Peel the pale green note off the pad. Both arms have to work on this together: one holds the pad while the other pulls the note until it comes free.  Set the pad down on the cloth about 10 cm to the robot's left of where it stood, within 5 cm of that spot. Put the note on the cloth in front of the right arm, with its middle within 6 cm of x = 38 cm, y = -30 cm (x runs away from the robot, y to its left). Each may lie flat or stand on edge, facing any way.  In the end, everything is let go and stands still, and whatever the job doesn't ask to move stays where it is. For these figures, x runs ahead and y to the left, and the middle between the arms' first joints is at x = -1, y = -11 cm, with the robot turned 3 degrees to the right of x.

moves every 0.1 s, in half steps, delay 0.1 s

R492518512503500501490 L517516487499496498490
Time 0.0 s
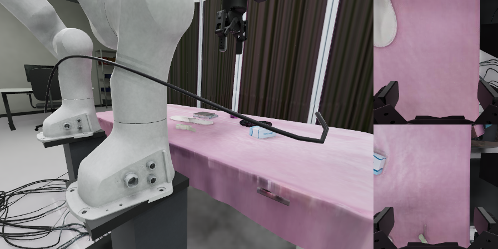C514 R537480402501600499428500430085e451397320 L447482492499600500428499431085e364397409

R481536524507500502490 L533530473499492496490
R469556537510500505481 L550548458496486495481
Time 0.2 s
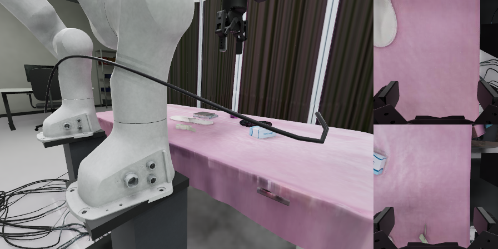C514 R537480403501600500429501430076e452397320 L448483492499600501428500430075e364397409

R457574546513500506490 L562566445493484494490
R454580547514502508491 L564574444493482494491
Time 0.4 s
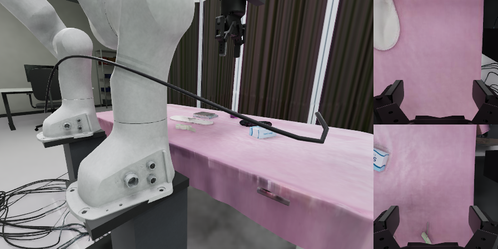C514 R536483405501600503429503430070e452397320 L451484489501600501430501428070e364397409

R452582550512502508489 L565578446492482495489
R454582549512504508490 L566580448492482495490
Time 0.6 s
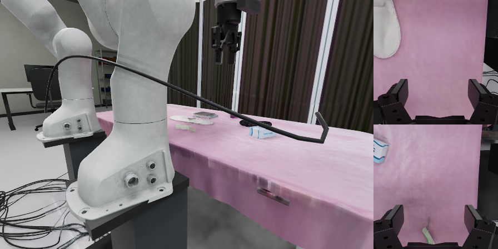C514 R532489409500600507430505429065e453396320 L457490484503600500434502425065e365396410

R456580548512504508491 L562576449492482495490
R457582550512506508490 L562578449492482495490
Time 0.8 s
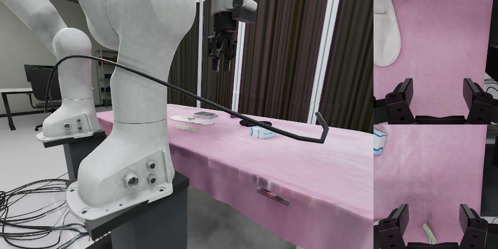C514 R530493411499599510430506429055e454396320 L460493482505600499436502423055e367395411

R457582550512506508490 L564580448492480495490
R456582548510506509490 L562578449492480495491
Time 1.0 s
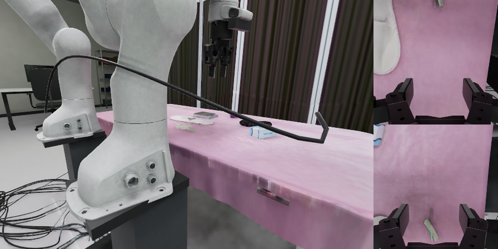C514 R527499416498599515429509430046e457395321 L465499478507600498440503420045e370394414

R456584548510504509500 L559580448492480495500
R458584548510504509500 L559582448492482495500
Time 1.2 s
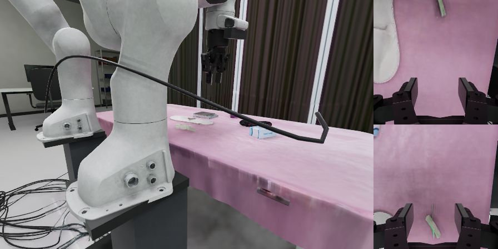C514 R525503418497598517429510430045e459394323 L469502475508600498443503418045e372393416

R460584547509504507500 L558582448492482495500
R461586544509502507500 L558584450492482495500
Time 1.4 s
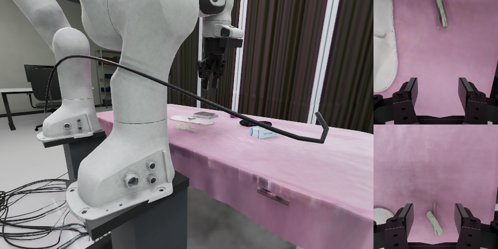C514 R523508422496598520428511431045e463392325 L473507472510599497446503416045e376391418

R463588544511502507500 L556588451490480495500
R466586540511500507500 L555586452490480497500
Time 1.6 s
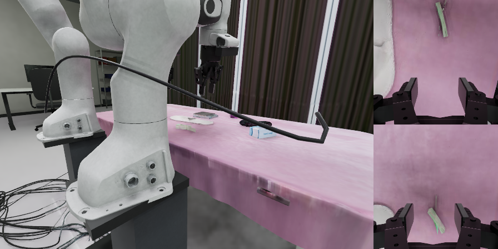C514 R519514426495597524427513433045e468390330 L478512468513599497450504413045e381390422

R470588539509500507500 L553592454490480497500
R473590536509498507500 L551592455492480496500
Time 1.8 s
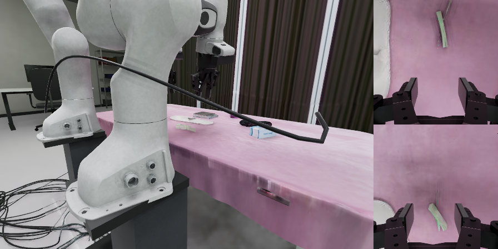C514 R517519429494596528427515434045e473389335 L482518465515599496454503411045e387389426

R478586534507498506500 L550588458492482496500
R488570524504498505500 L539570468493486498500
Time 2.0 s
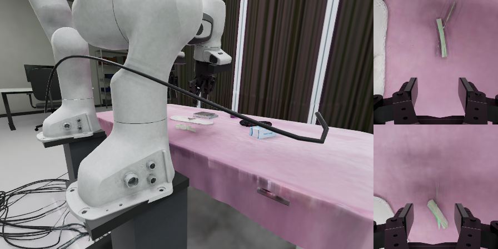C514 R515523431492595531427516434045e476389339 L484522463516599496457503410045e391389428

R494562524501500502500 L533564475493488498500
R500552523503500501500 L532556482493488498500
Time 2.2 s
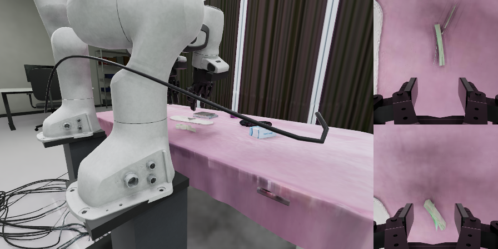C514 R513529433491594533427516434045e480388347 L487527460517599495460503409045e398389432

R502546523 L528552483492488496500
R503544520502500499500 L526548484493490498500
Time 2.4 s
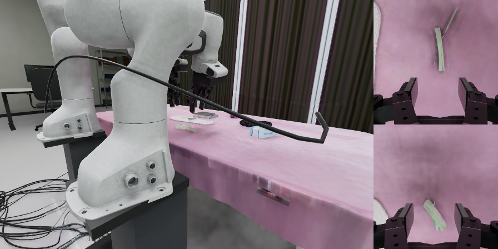C514 R512531434490594534426516434045e482389350 L488529460517598495461502408045e401389433

R504540518 L522544485495492498500
R506536515500500500500 L520540486496494500500
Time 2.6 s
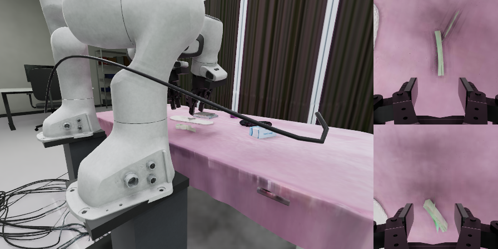C514 R512533435490593535426517435045e482389355 L489532459518598494464502407045e404390435

R505534513 L519536489496494500500
R504532511500500500500 L517534487496494500500
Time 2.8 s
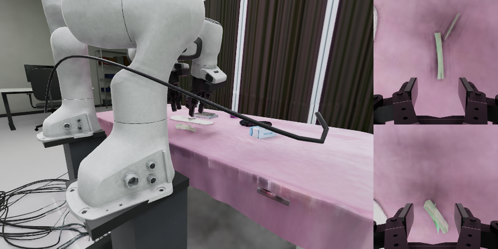C514 R512534436490593536426517435045e482390357 L490534458519598494464501407045e406390436

R502532512 L517534489496492500500
R502530510 L517532487497494499500
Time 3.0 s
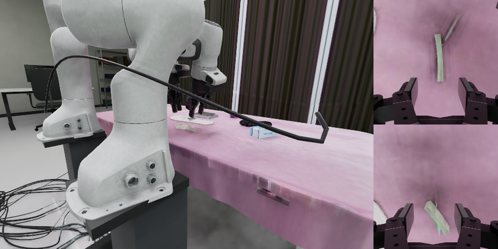C514 R512536437490593536426517435045e483390360 L491535458519598494465501406045e408390437

R501526508 L513528489497494499500
R500520506 L511522489496496500500
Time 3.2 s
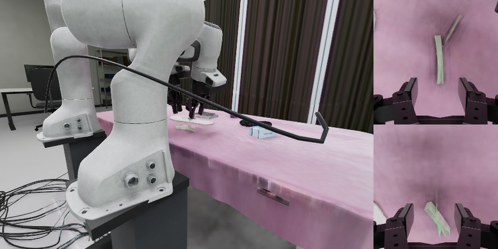C514 R512537437490593536426517435045e483390362 L491536458519598494466501406045e410391438

R500516504 L510518492
R501514504 L509516495
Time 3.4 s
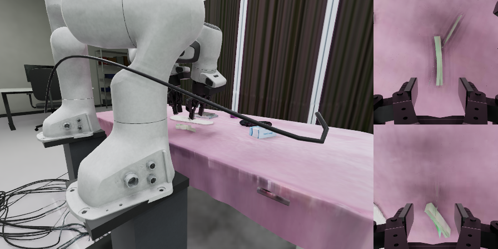C514 R512537437490593536426517435045e483391363 L491537457519598494466501406045e410391438

R501514502 L509514495
R501514502 L506516493
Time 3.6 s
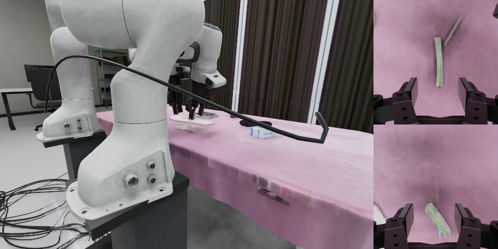C514 R512537437490593536426517435045e483391363 L492537457519598494467501406045e411391438

R501512502 L507514495
R501508502 L505512496
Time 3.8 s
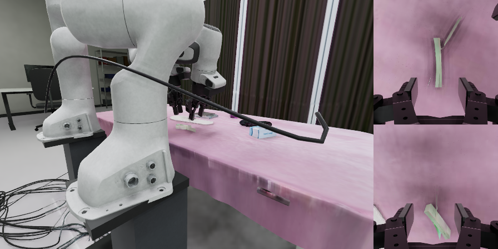C514 R512538437490593536426517435045e483391364 L492538457519598493467500405045e411391439

L504508499
hold
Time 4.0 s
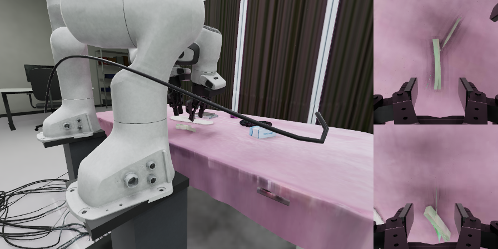C514 R512539438490593535426517434045e483391366 L492539457519598493467499406045e413392439

R500496500
R497494499 L501496502
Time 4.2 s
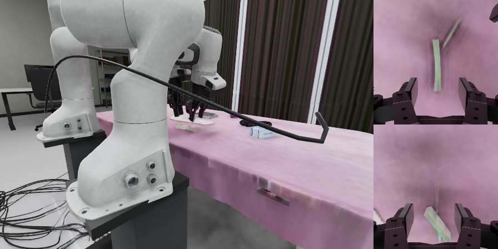C514 R512540438490593535426517434045e483391366 L492539456519598492467499406045e414392440

R497496499 L498494501
R497496499 L498494501
R497496499 L498496501
R497494499 L498496501
R497494499 L498496501
R499494498 L498496501
R497494499 L498496501
R491522510502500499500 L498524501
R484550519 L498552501
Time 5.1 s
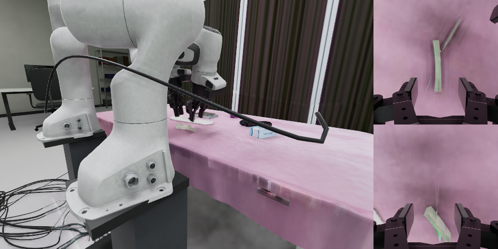C514 R512540438490593535426517435045e483391366 L493539457519598493467499406045e414392440

R483560523 L497562499
R490576525 L500578494
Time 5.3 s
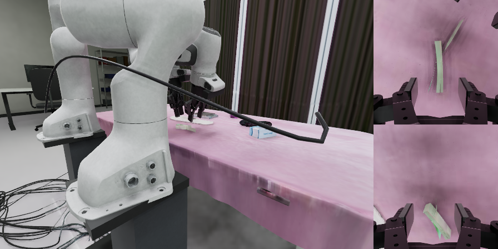C514 R510541439489591539426519436045e483392369 L493541457521598493467501406045e416393441

R495584527493500498500 L504582494
R500576523493500498482 L511570496499500503490
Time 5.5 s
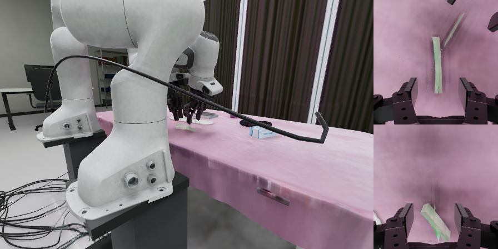C514 R509545441489591539426519436045e483394374 L492546456520598494467501406045e421395443

R501566519493500498482 L515556501498500501490
R502550512493500498483 L516540503498500501490
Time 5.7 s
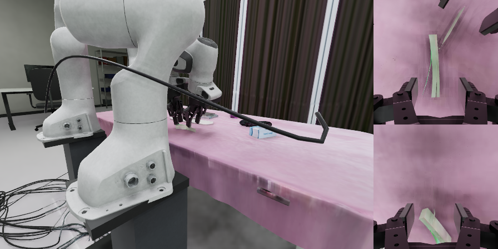C514 R509548442489591539426519436036e483396378 L492549456520598494466501406040e424396445

R501534508495500498500 L514526503
R500524504 L510518503
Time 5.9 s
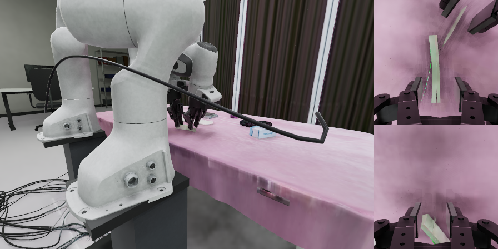C514 R509551443489592538426518435027e483397382 L493552456519598494466501406035e427398447

R499518503 L508512504
R499518503 L506512504
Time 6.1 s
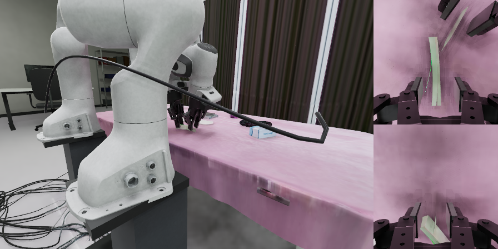C514 R509551443489592538426518436027e483398382 L493552456520598494466501406035e428398447

R498518501 L506512504
R500518500496500500473 L505512502498498501465
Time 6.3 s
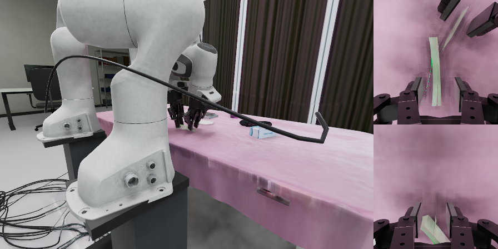C514 R509551443489592538426518435027e483398383 L493552456520598494466501406035e428398447

R502516499496500500473 L505512502498498501465
R504510499497500499474 L503510501498500501466
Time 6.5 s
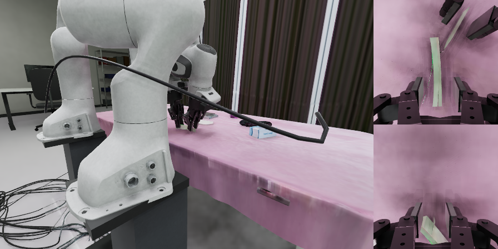C514 R508553443489592537426518435011e483399384 L493553456519598494467501406018e428399448

R504504500497502499490 L503506501498500501482
R504502499 L499500498498500501491
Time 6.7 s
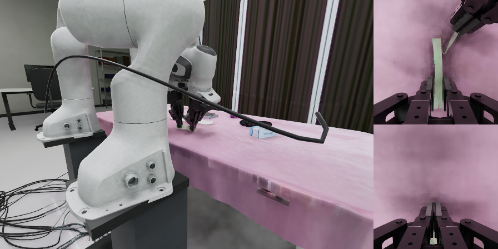C514 R509553443489592537426518435002e483399385 L494553456519598494467500406009e428399448

R503502497 L499500498498500501491
R503502497 L499500498498500501491
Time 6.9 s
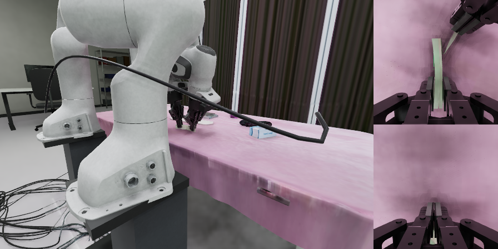C514 R509553443490592537426518435002e483399385 L494553456520598494467500406009e428399448

R503502497
R503502497
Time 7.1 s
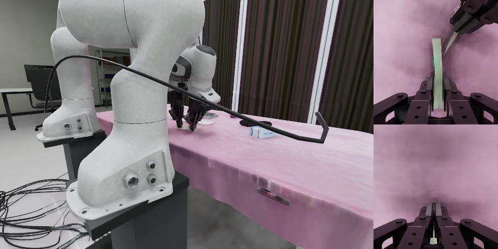C514 R509553443490592537426518435002e483399385 L494553456520598493467500406009e428399448

R503502497
R503502497
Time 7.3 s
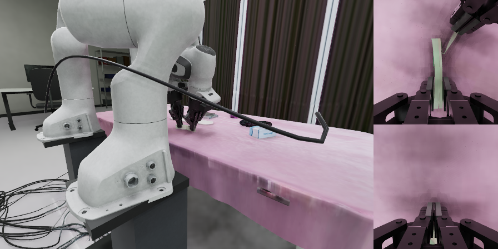C514 R509553443490592537426518435002e483399385 L494553456520598493467500406009e428399448

R504502494
R507500491
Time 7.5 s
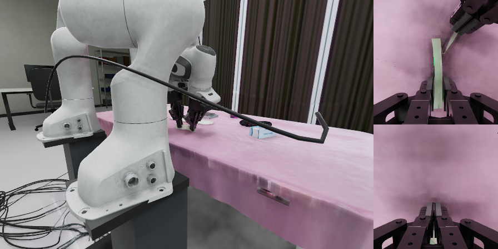C514 R509553443490592537426518435002e483399385 L494553456520598493467500406009e428399448

R508500488
R511500485
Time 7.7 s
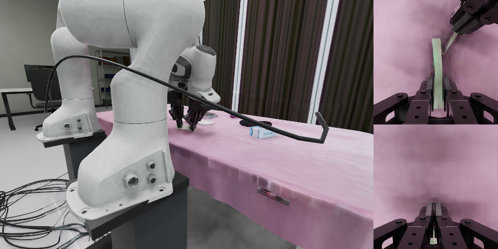C514 R509553443490592537426517436002e483399385 L494553456520598493467500406009e428399448

R515498482
R518498478
R522496473
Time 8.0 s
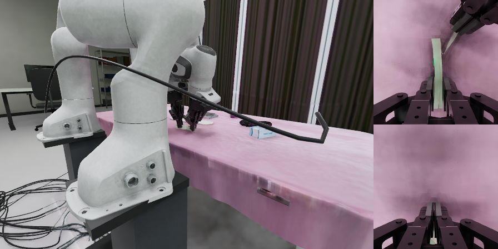C514 R509553443490592537425517436002e483399385 L494553456520598493467500406009e428399448

R526494467 L496500500
R532488460 L494496500
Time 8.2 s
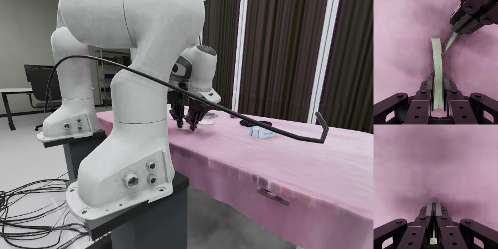C514 R509553443490592537425517436002e483399385 L494553456520598493467500406009e429399448

R534482455 L492492501
R534480455 L490490502
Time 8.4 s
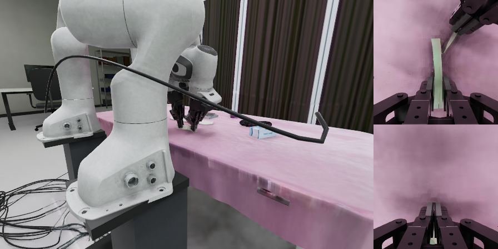C514 R510553443490592537425517436002e484399385 L495553456520598492467499406009e429399448

R537466450 L487476505
R540454448 L484462508
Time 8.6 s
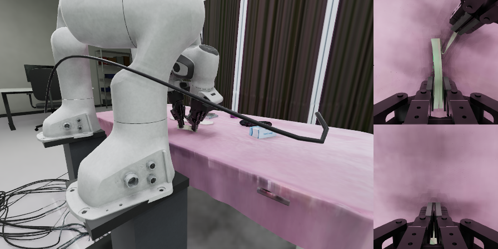C514 R511553442489593536426517435002e484399384 L496553455520598491466498406009e429399448

R537456452 L478462510
R527458464 L478464508
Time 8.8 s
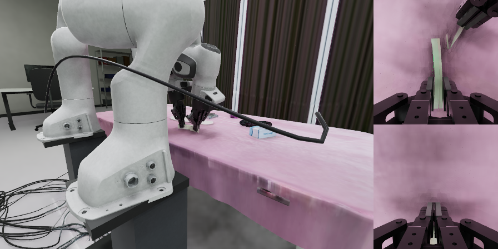C514 R515552438491594534425516435002e485398382 L496552456519598491467498406009e428399448

R504462482507498502499 L482468503
R489466493508496504499 L486474497
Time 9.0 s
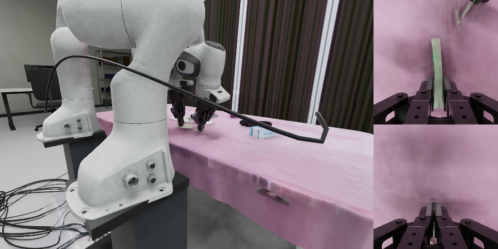C514 R518551436492594534424516437002e486397381 L495551457519598491467498406009e427398447

R483468496507494502499 L485478495
R485470499507494502499 L488480496
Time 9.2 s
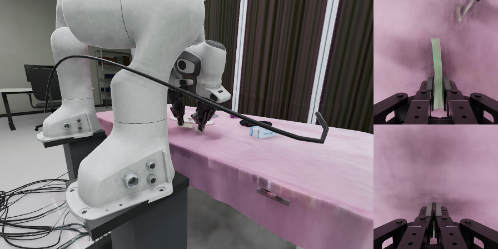C514 R517551435492594534425516436002e486396379 L495550456519598491467498406009e426398447

R489472504508496504499 L489482498
R490476508507498502499 L493484498
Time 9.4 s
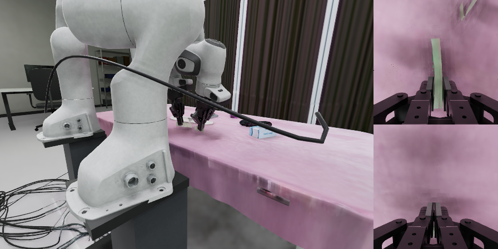C514 R516549435491593535426517435002e485395377 L494549456519598492466499406009e425397445

R495484510 L496490500
R498494507 L498496501
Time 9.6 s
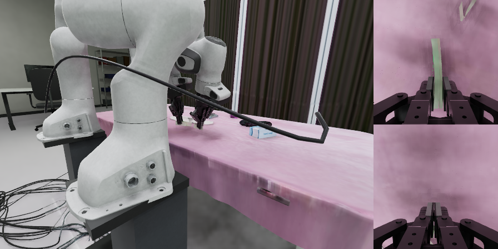C514 R516547435490593536426518435002e485395375 L493548456519598493466499406009e423396445

R500502504
R503508501 L503506501
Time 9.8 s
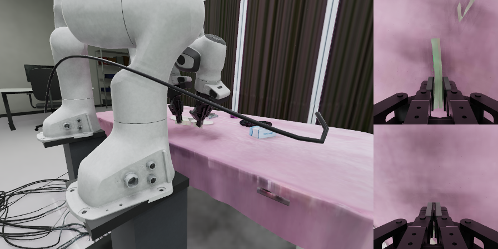C514 R515546436490592537426518435002e485394374 L493547456519598493467500406009e422396444

R504508500 L503506501
R504508500 L504506500
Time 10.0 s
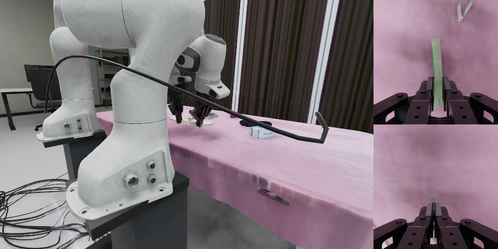C514 R515546435490592537426518435002e485394374 L493547456519598493467500406009e422395444

R503508501 L504506500
R503508501 L504506500
R503508501 L504506500
R503508501 L504506500
R503508501 L504506500
R503506503 L504506500
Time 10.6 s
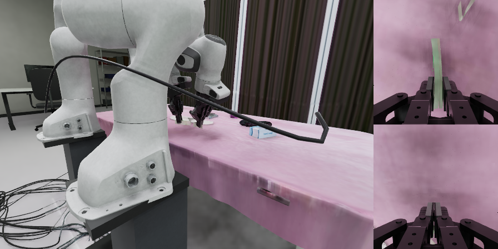C514 R515547435490593537426518435002e485394374 L493547456519598493467500406009e422396444

R502504506 L504504500
R503500507 L505502502
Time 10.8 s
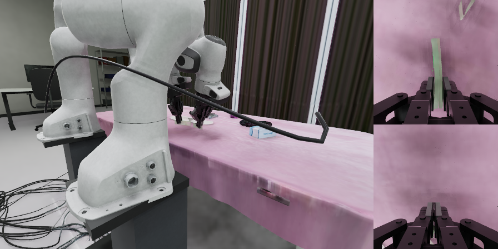C514 R515547435490593536426517435002e485394375 L493548456519598493467499406009e423396444

R503500507 L507500502
R501498504 L505500502
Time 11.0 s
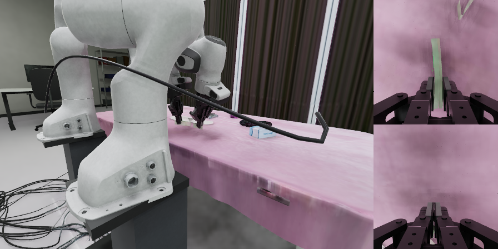C514 R516547435490593536426518435002e485395375 L493548456519598493467499406009e423396444

hold
hold
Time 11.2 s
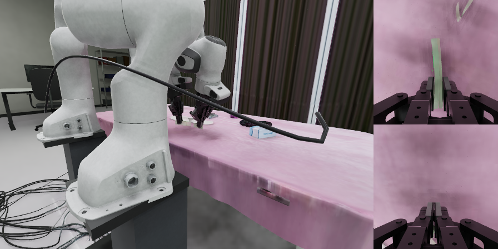C514 R516547436490593536426518435002e485395375 L493548456519598493467499406009e423396444

hold
hold
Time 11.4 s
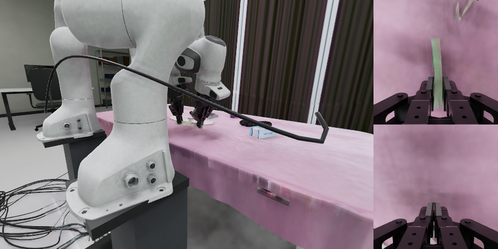C514 R516547436490593537425518436002e485395375 L493548456519598493467499406009e423396444

R523498487500490500499 L478496521
R547496476500480500499 L457492540
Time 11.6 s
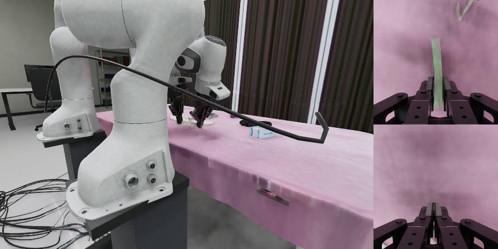C514 R516547436490593537425518436002e485395375 L493548456519598493467499406009e423396445

R572496464500472500499 L438492555
R588498454501468502499 L419490563
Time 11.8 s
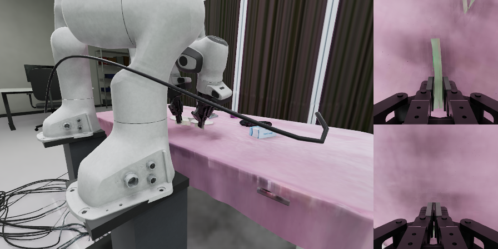C514 R518547435489593536429518432002e486395375 L492548459519598493467499405009e423396446

R592498448501468502499 L410488562
R566498460501472502499 L427482540
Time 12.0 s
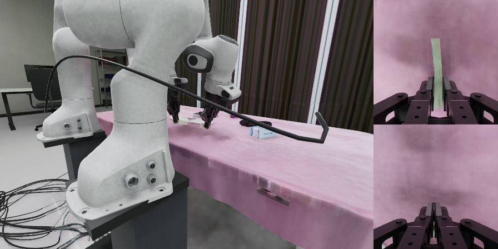C514 R527547431486593535434518427002e489395374 L486549467519598493468499405009e421396448

R558512466500472500499 L434490533
R553526470498468501499 L437500530
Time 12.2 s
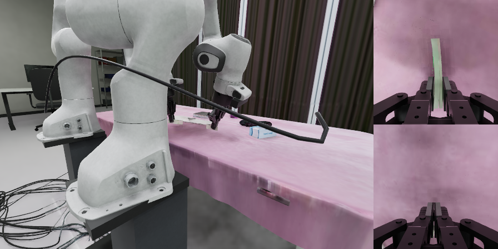C514 R531547429485592535436518425002e491395373 L482550470519598493468499405009e420395449

R538536475498472501499 L449510517
R527540481496480501499 L462516508
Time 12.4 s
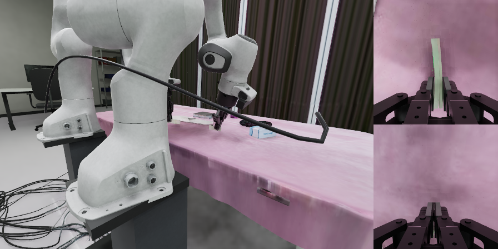C514 R534548428483592535441519422002e493395374 L479550473519598493468499405009e419395450

R514536486496486501499 L477516496
R505526492498490501499 L486516492
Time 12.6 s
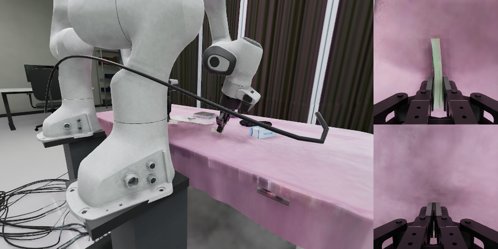C514 R536550426482592533443518420002e494397377 L476551474519598492468499405009e419395451

R502516495500492500499 L491512493
R501506497503494501499 L494506496
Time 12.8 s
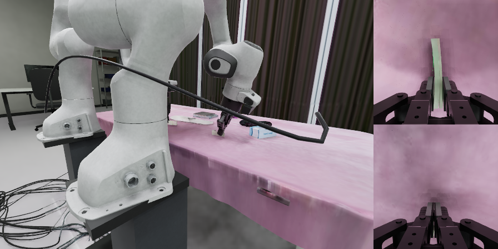C514 R537553426481593532445517418002e495398379 L476552473519598492467498406009e420396452

R500502500503494501499 L497502499
hold
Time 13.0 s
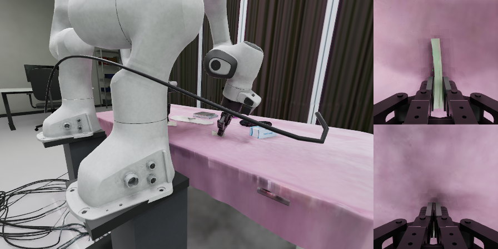C514 R537553426481593532445517418002e495398379 L475553473519598492467498406009e420396452

R502502499503494501540 L498500501504500499533
R501502497503496501540 L498500501504500499533
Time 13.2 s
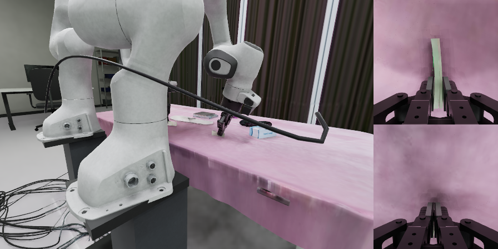C514 R536553426481593532446517418002e495398379 L475552473519598492467499406009e420396452

R501502497500498500540 L498502501502500499533
R501500497500500500527 L498502501500500500521
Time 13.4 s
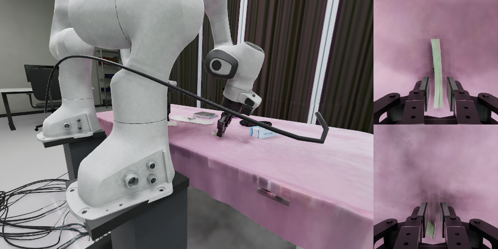C514 R537553426480593532446517417022e496398379 L475552473519598493467500406027e420396452

R497500499500500500514 L498502501500500500509
R495502498
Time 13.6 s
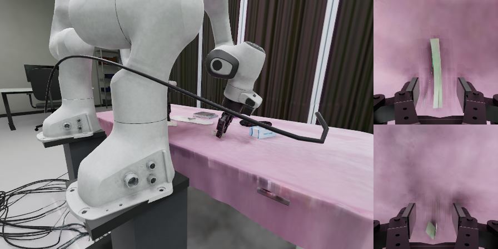C514 R537553426480592533446518418042e496398379 L475553473519598493467500406042e420396452

hold
hold
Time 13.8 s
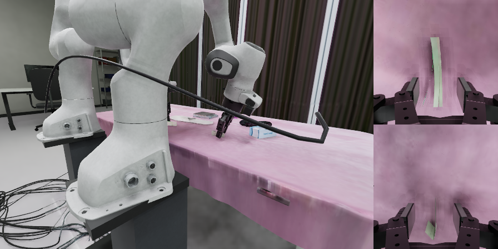C514 R537553426480592533446518418042e496398379 L475553473519598493467500406042e420396453

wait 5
R500484494 L496482501
R504468488 L493464503
R511436477 L487432505
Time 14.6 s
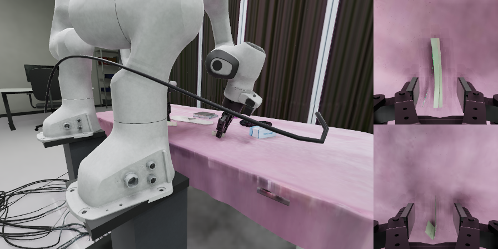C514 R537553426480592533446518417042e496398379 L475552473519598493467500406042e420396452

R517404466 L478400504
R516382462 L468380499
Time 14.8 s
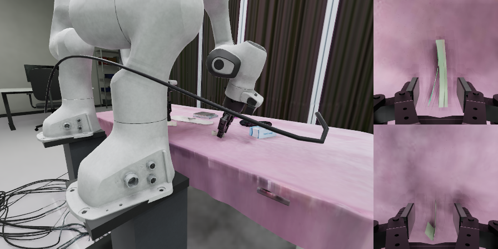C514 R540551424480593530448516416042e496397376 L477549475520598493466500406042e417394449

R507372461505504502500 L455370493
R491400469506504504500 L453400488
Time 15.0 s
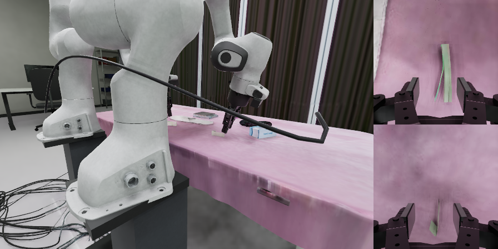C514 R542545423481594529449516416042e495395371 L477543476521597492466499406042e412392445

R479432478506504504500 L454436485
R475462484503504503500 L456470486
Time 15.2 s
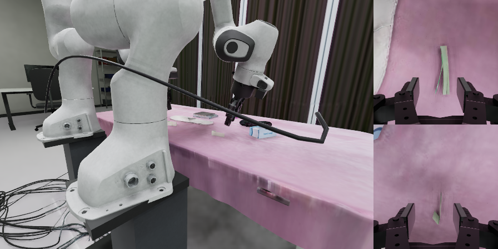C514 R544538421481593531448518416042e493392362 L476535476522597493466501406042e404390437

R475482486 L461492487498498507500
R480490486 L467500487498498507500
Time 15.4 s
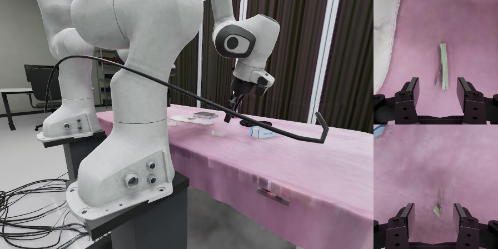C514 R543536421481592533448519417042e492391359 L475533476522597494466502406042e401389433

R483490489 L472498487498498507500
R486488492 L478496491
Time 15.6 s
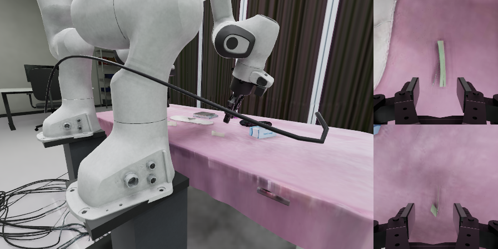C514 R542536420480593532448517417042e492391358 L473534475521598493466500406042e400389433

R490486497 L485492493
R494488500 L492490496
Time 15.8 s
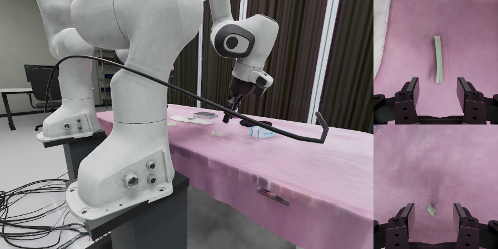C514 R541536419480593532447517417042e491390357 L471534475519598493467499406042e400389433

R496492501 L497490497
L501494497
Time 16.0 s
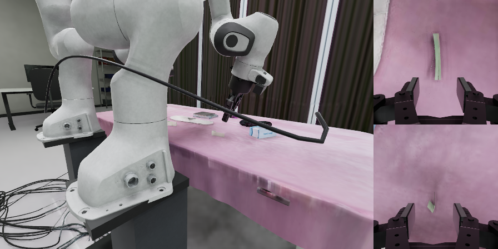C514 R541534419480592532447517417042e491390355 L471533475519598493467500406042e399389432

hold
R504506499
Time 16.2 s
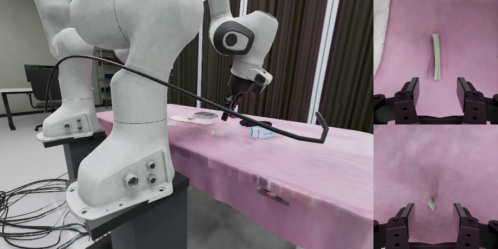C514 R540534419480592533446518417042e490390354 L471532474520598494467500406042e398389430

R504506499 L503504501
R504506499 L503504501
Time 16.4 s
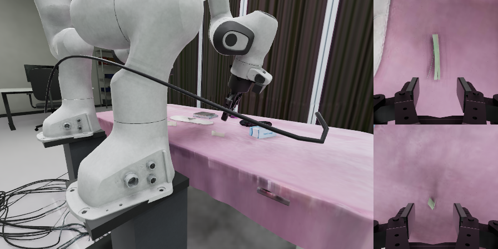C514 R540534419480592533447518417042e490390354 L471532474520598494467500406042e397389430

R504506500 L503504501
R504506500 L503504501
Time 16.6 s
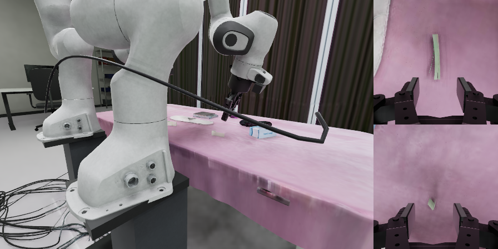C514 R540534419480592533446518417042e490390354 L471532474520598494467500406042e397389430

R504506500 L503504501
R502506499 L503504501
R502506499 L503504501
R502506499 L503504501
R503504501 L503504501
R503504501 L503504501
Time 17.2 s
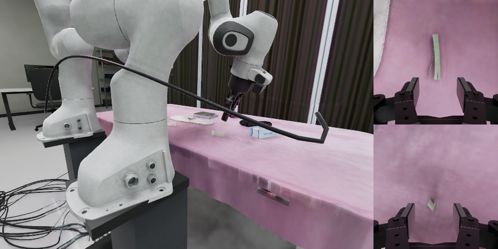C514 R540534419480592533446518417042e491390354 L471532474520598494467500406042e397389430

R503502503 L503504501
R503500503 L503504501
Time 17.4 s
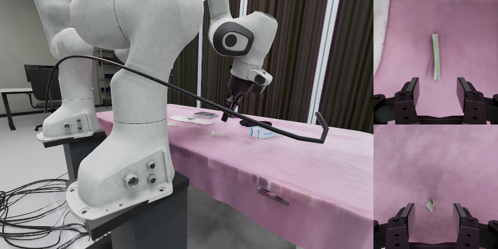C514 R540535419480593532446517417042e491390355 L471533474519598493467500406042e398389431

R504498505 L503502503
R504498505 L503500503
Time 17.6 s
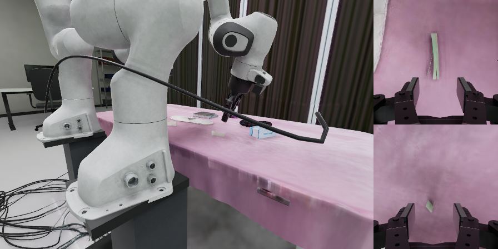C514 R540535419480593532446517417042e491390355 L471533474519598493467500406042e398389431

R503498503 L506498504
L506498504
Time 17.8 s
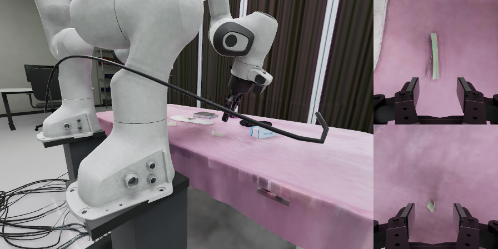C514 R541535419481593532447518417042e491390355 L471533474519598493467500406042e398389431

L503498503
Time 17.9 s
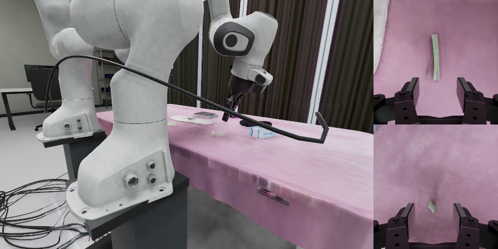C514 R541534419481593532447518417042e491390355 L471533474519598493467500406042e398389431

done
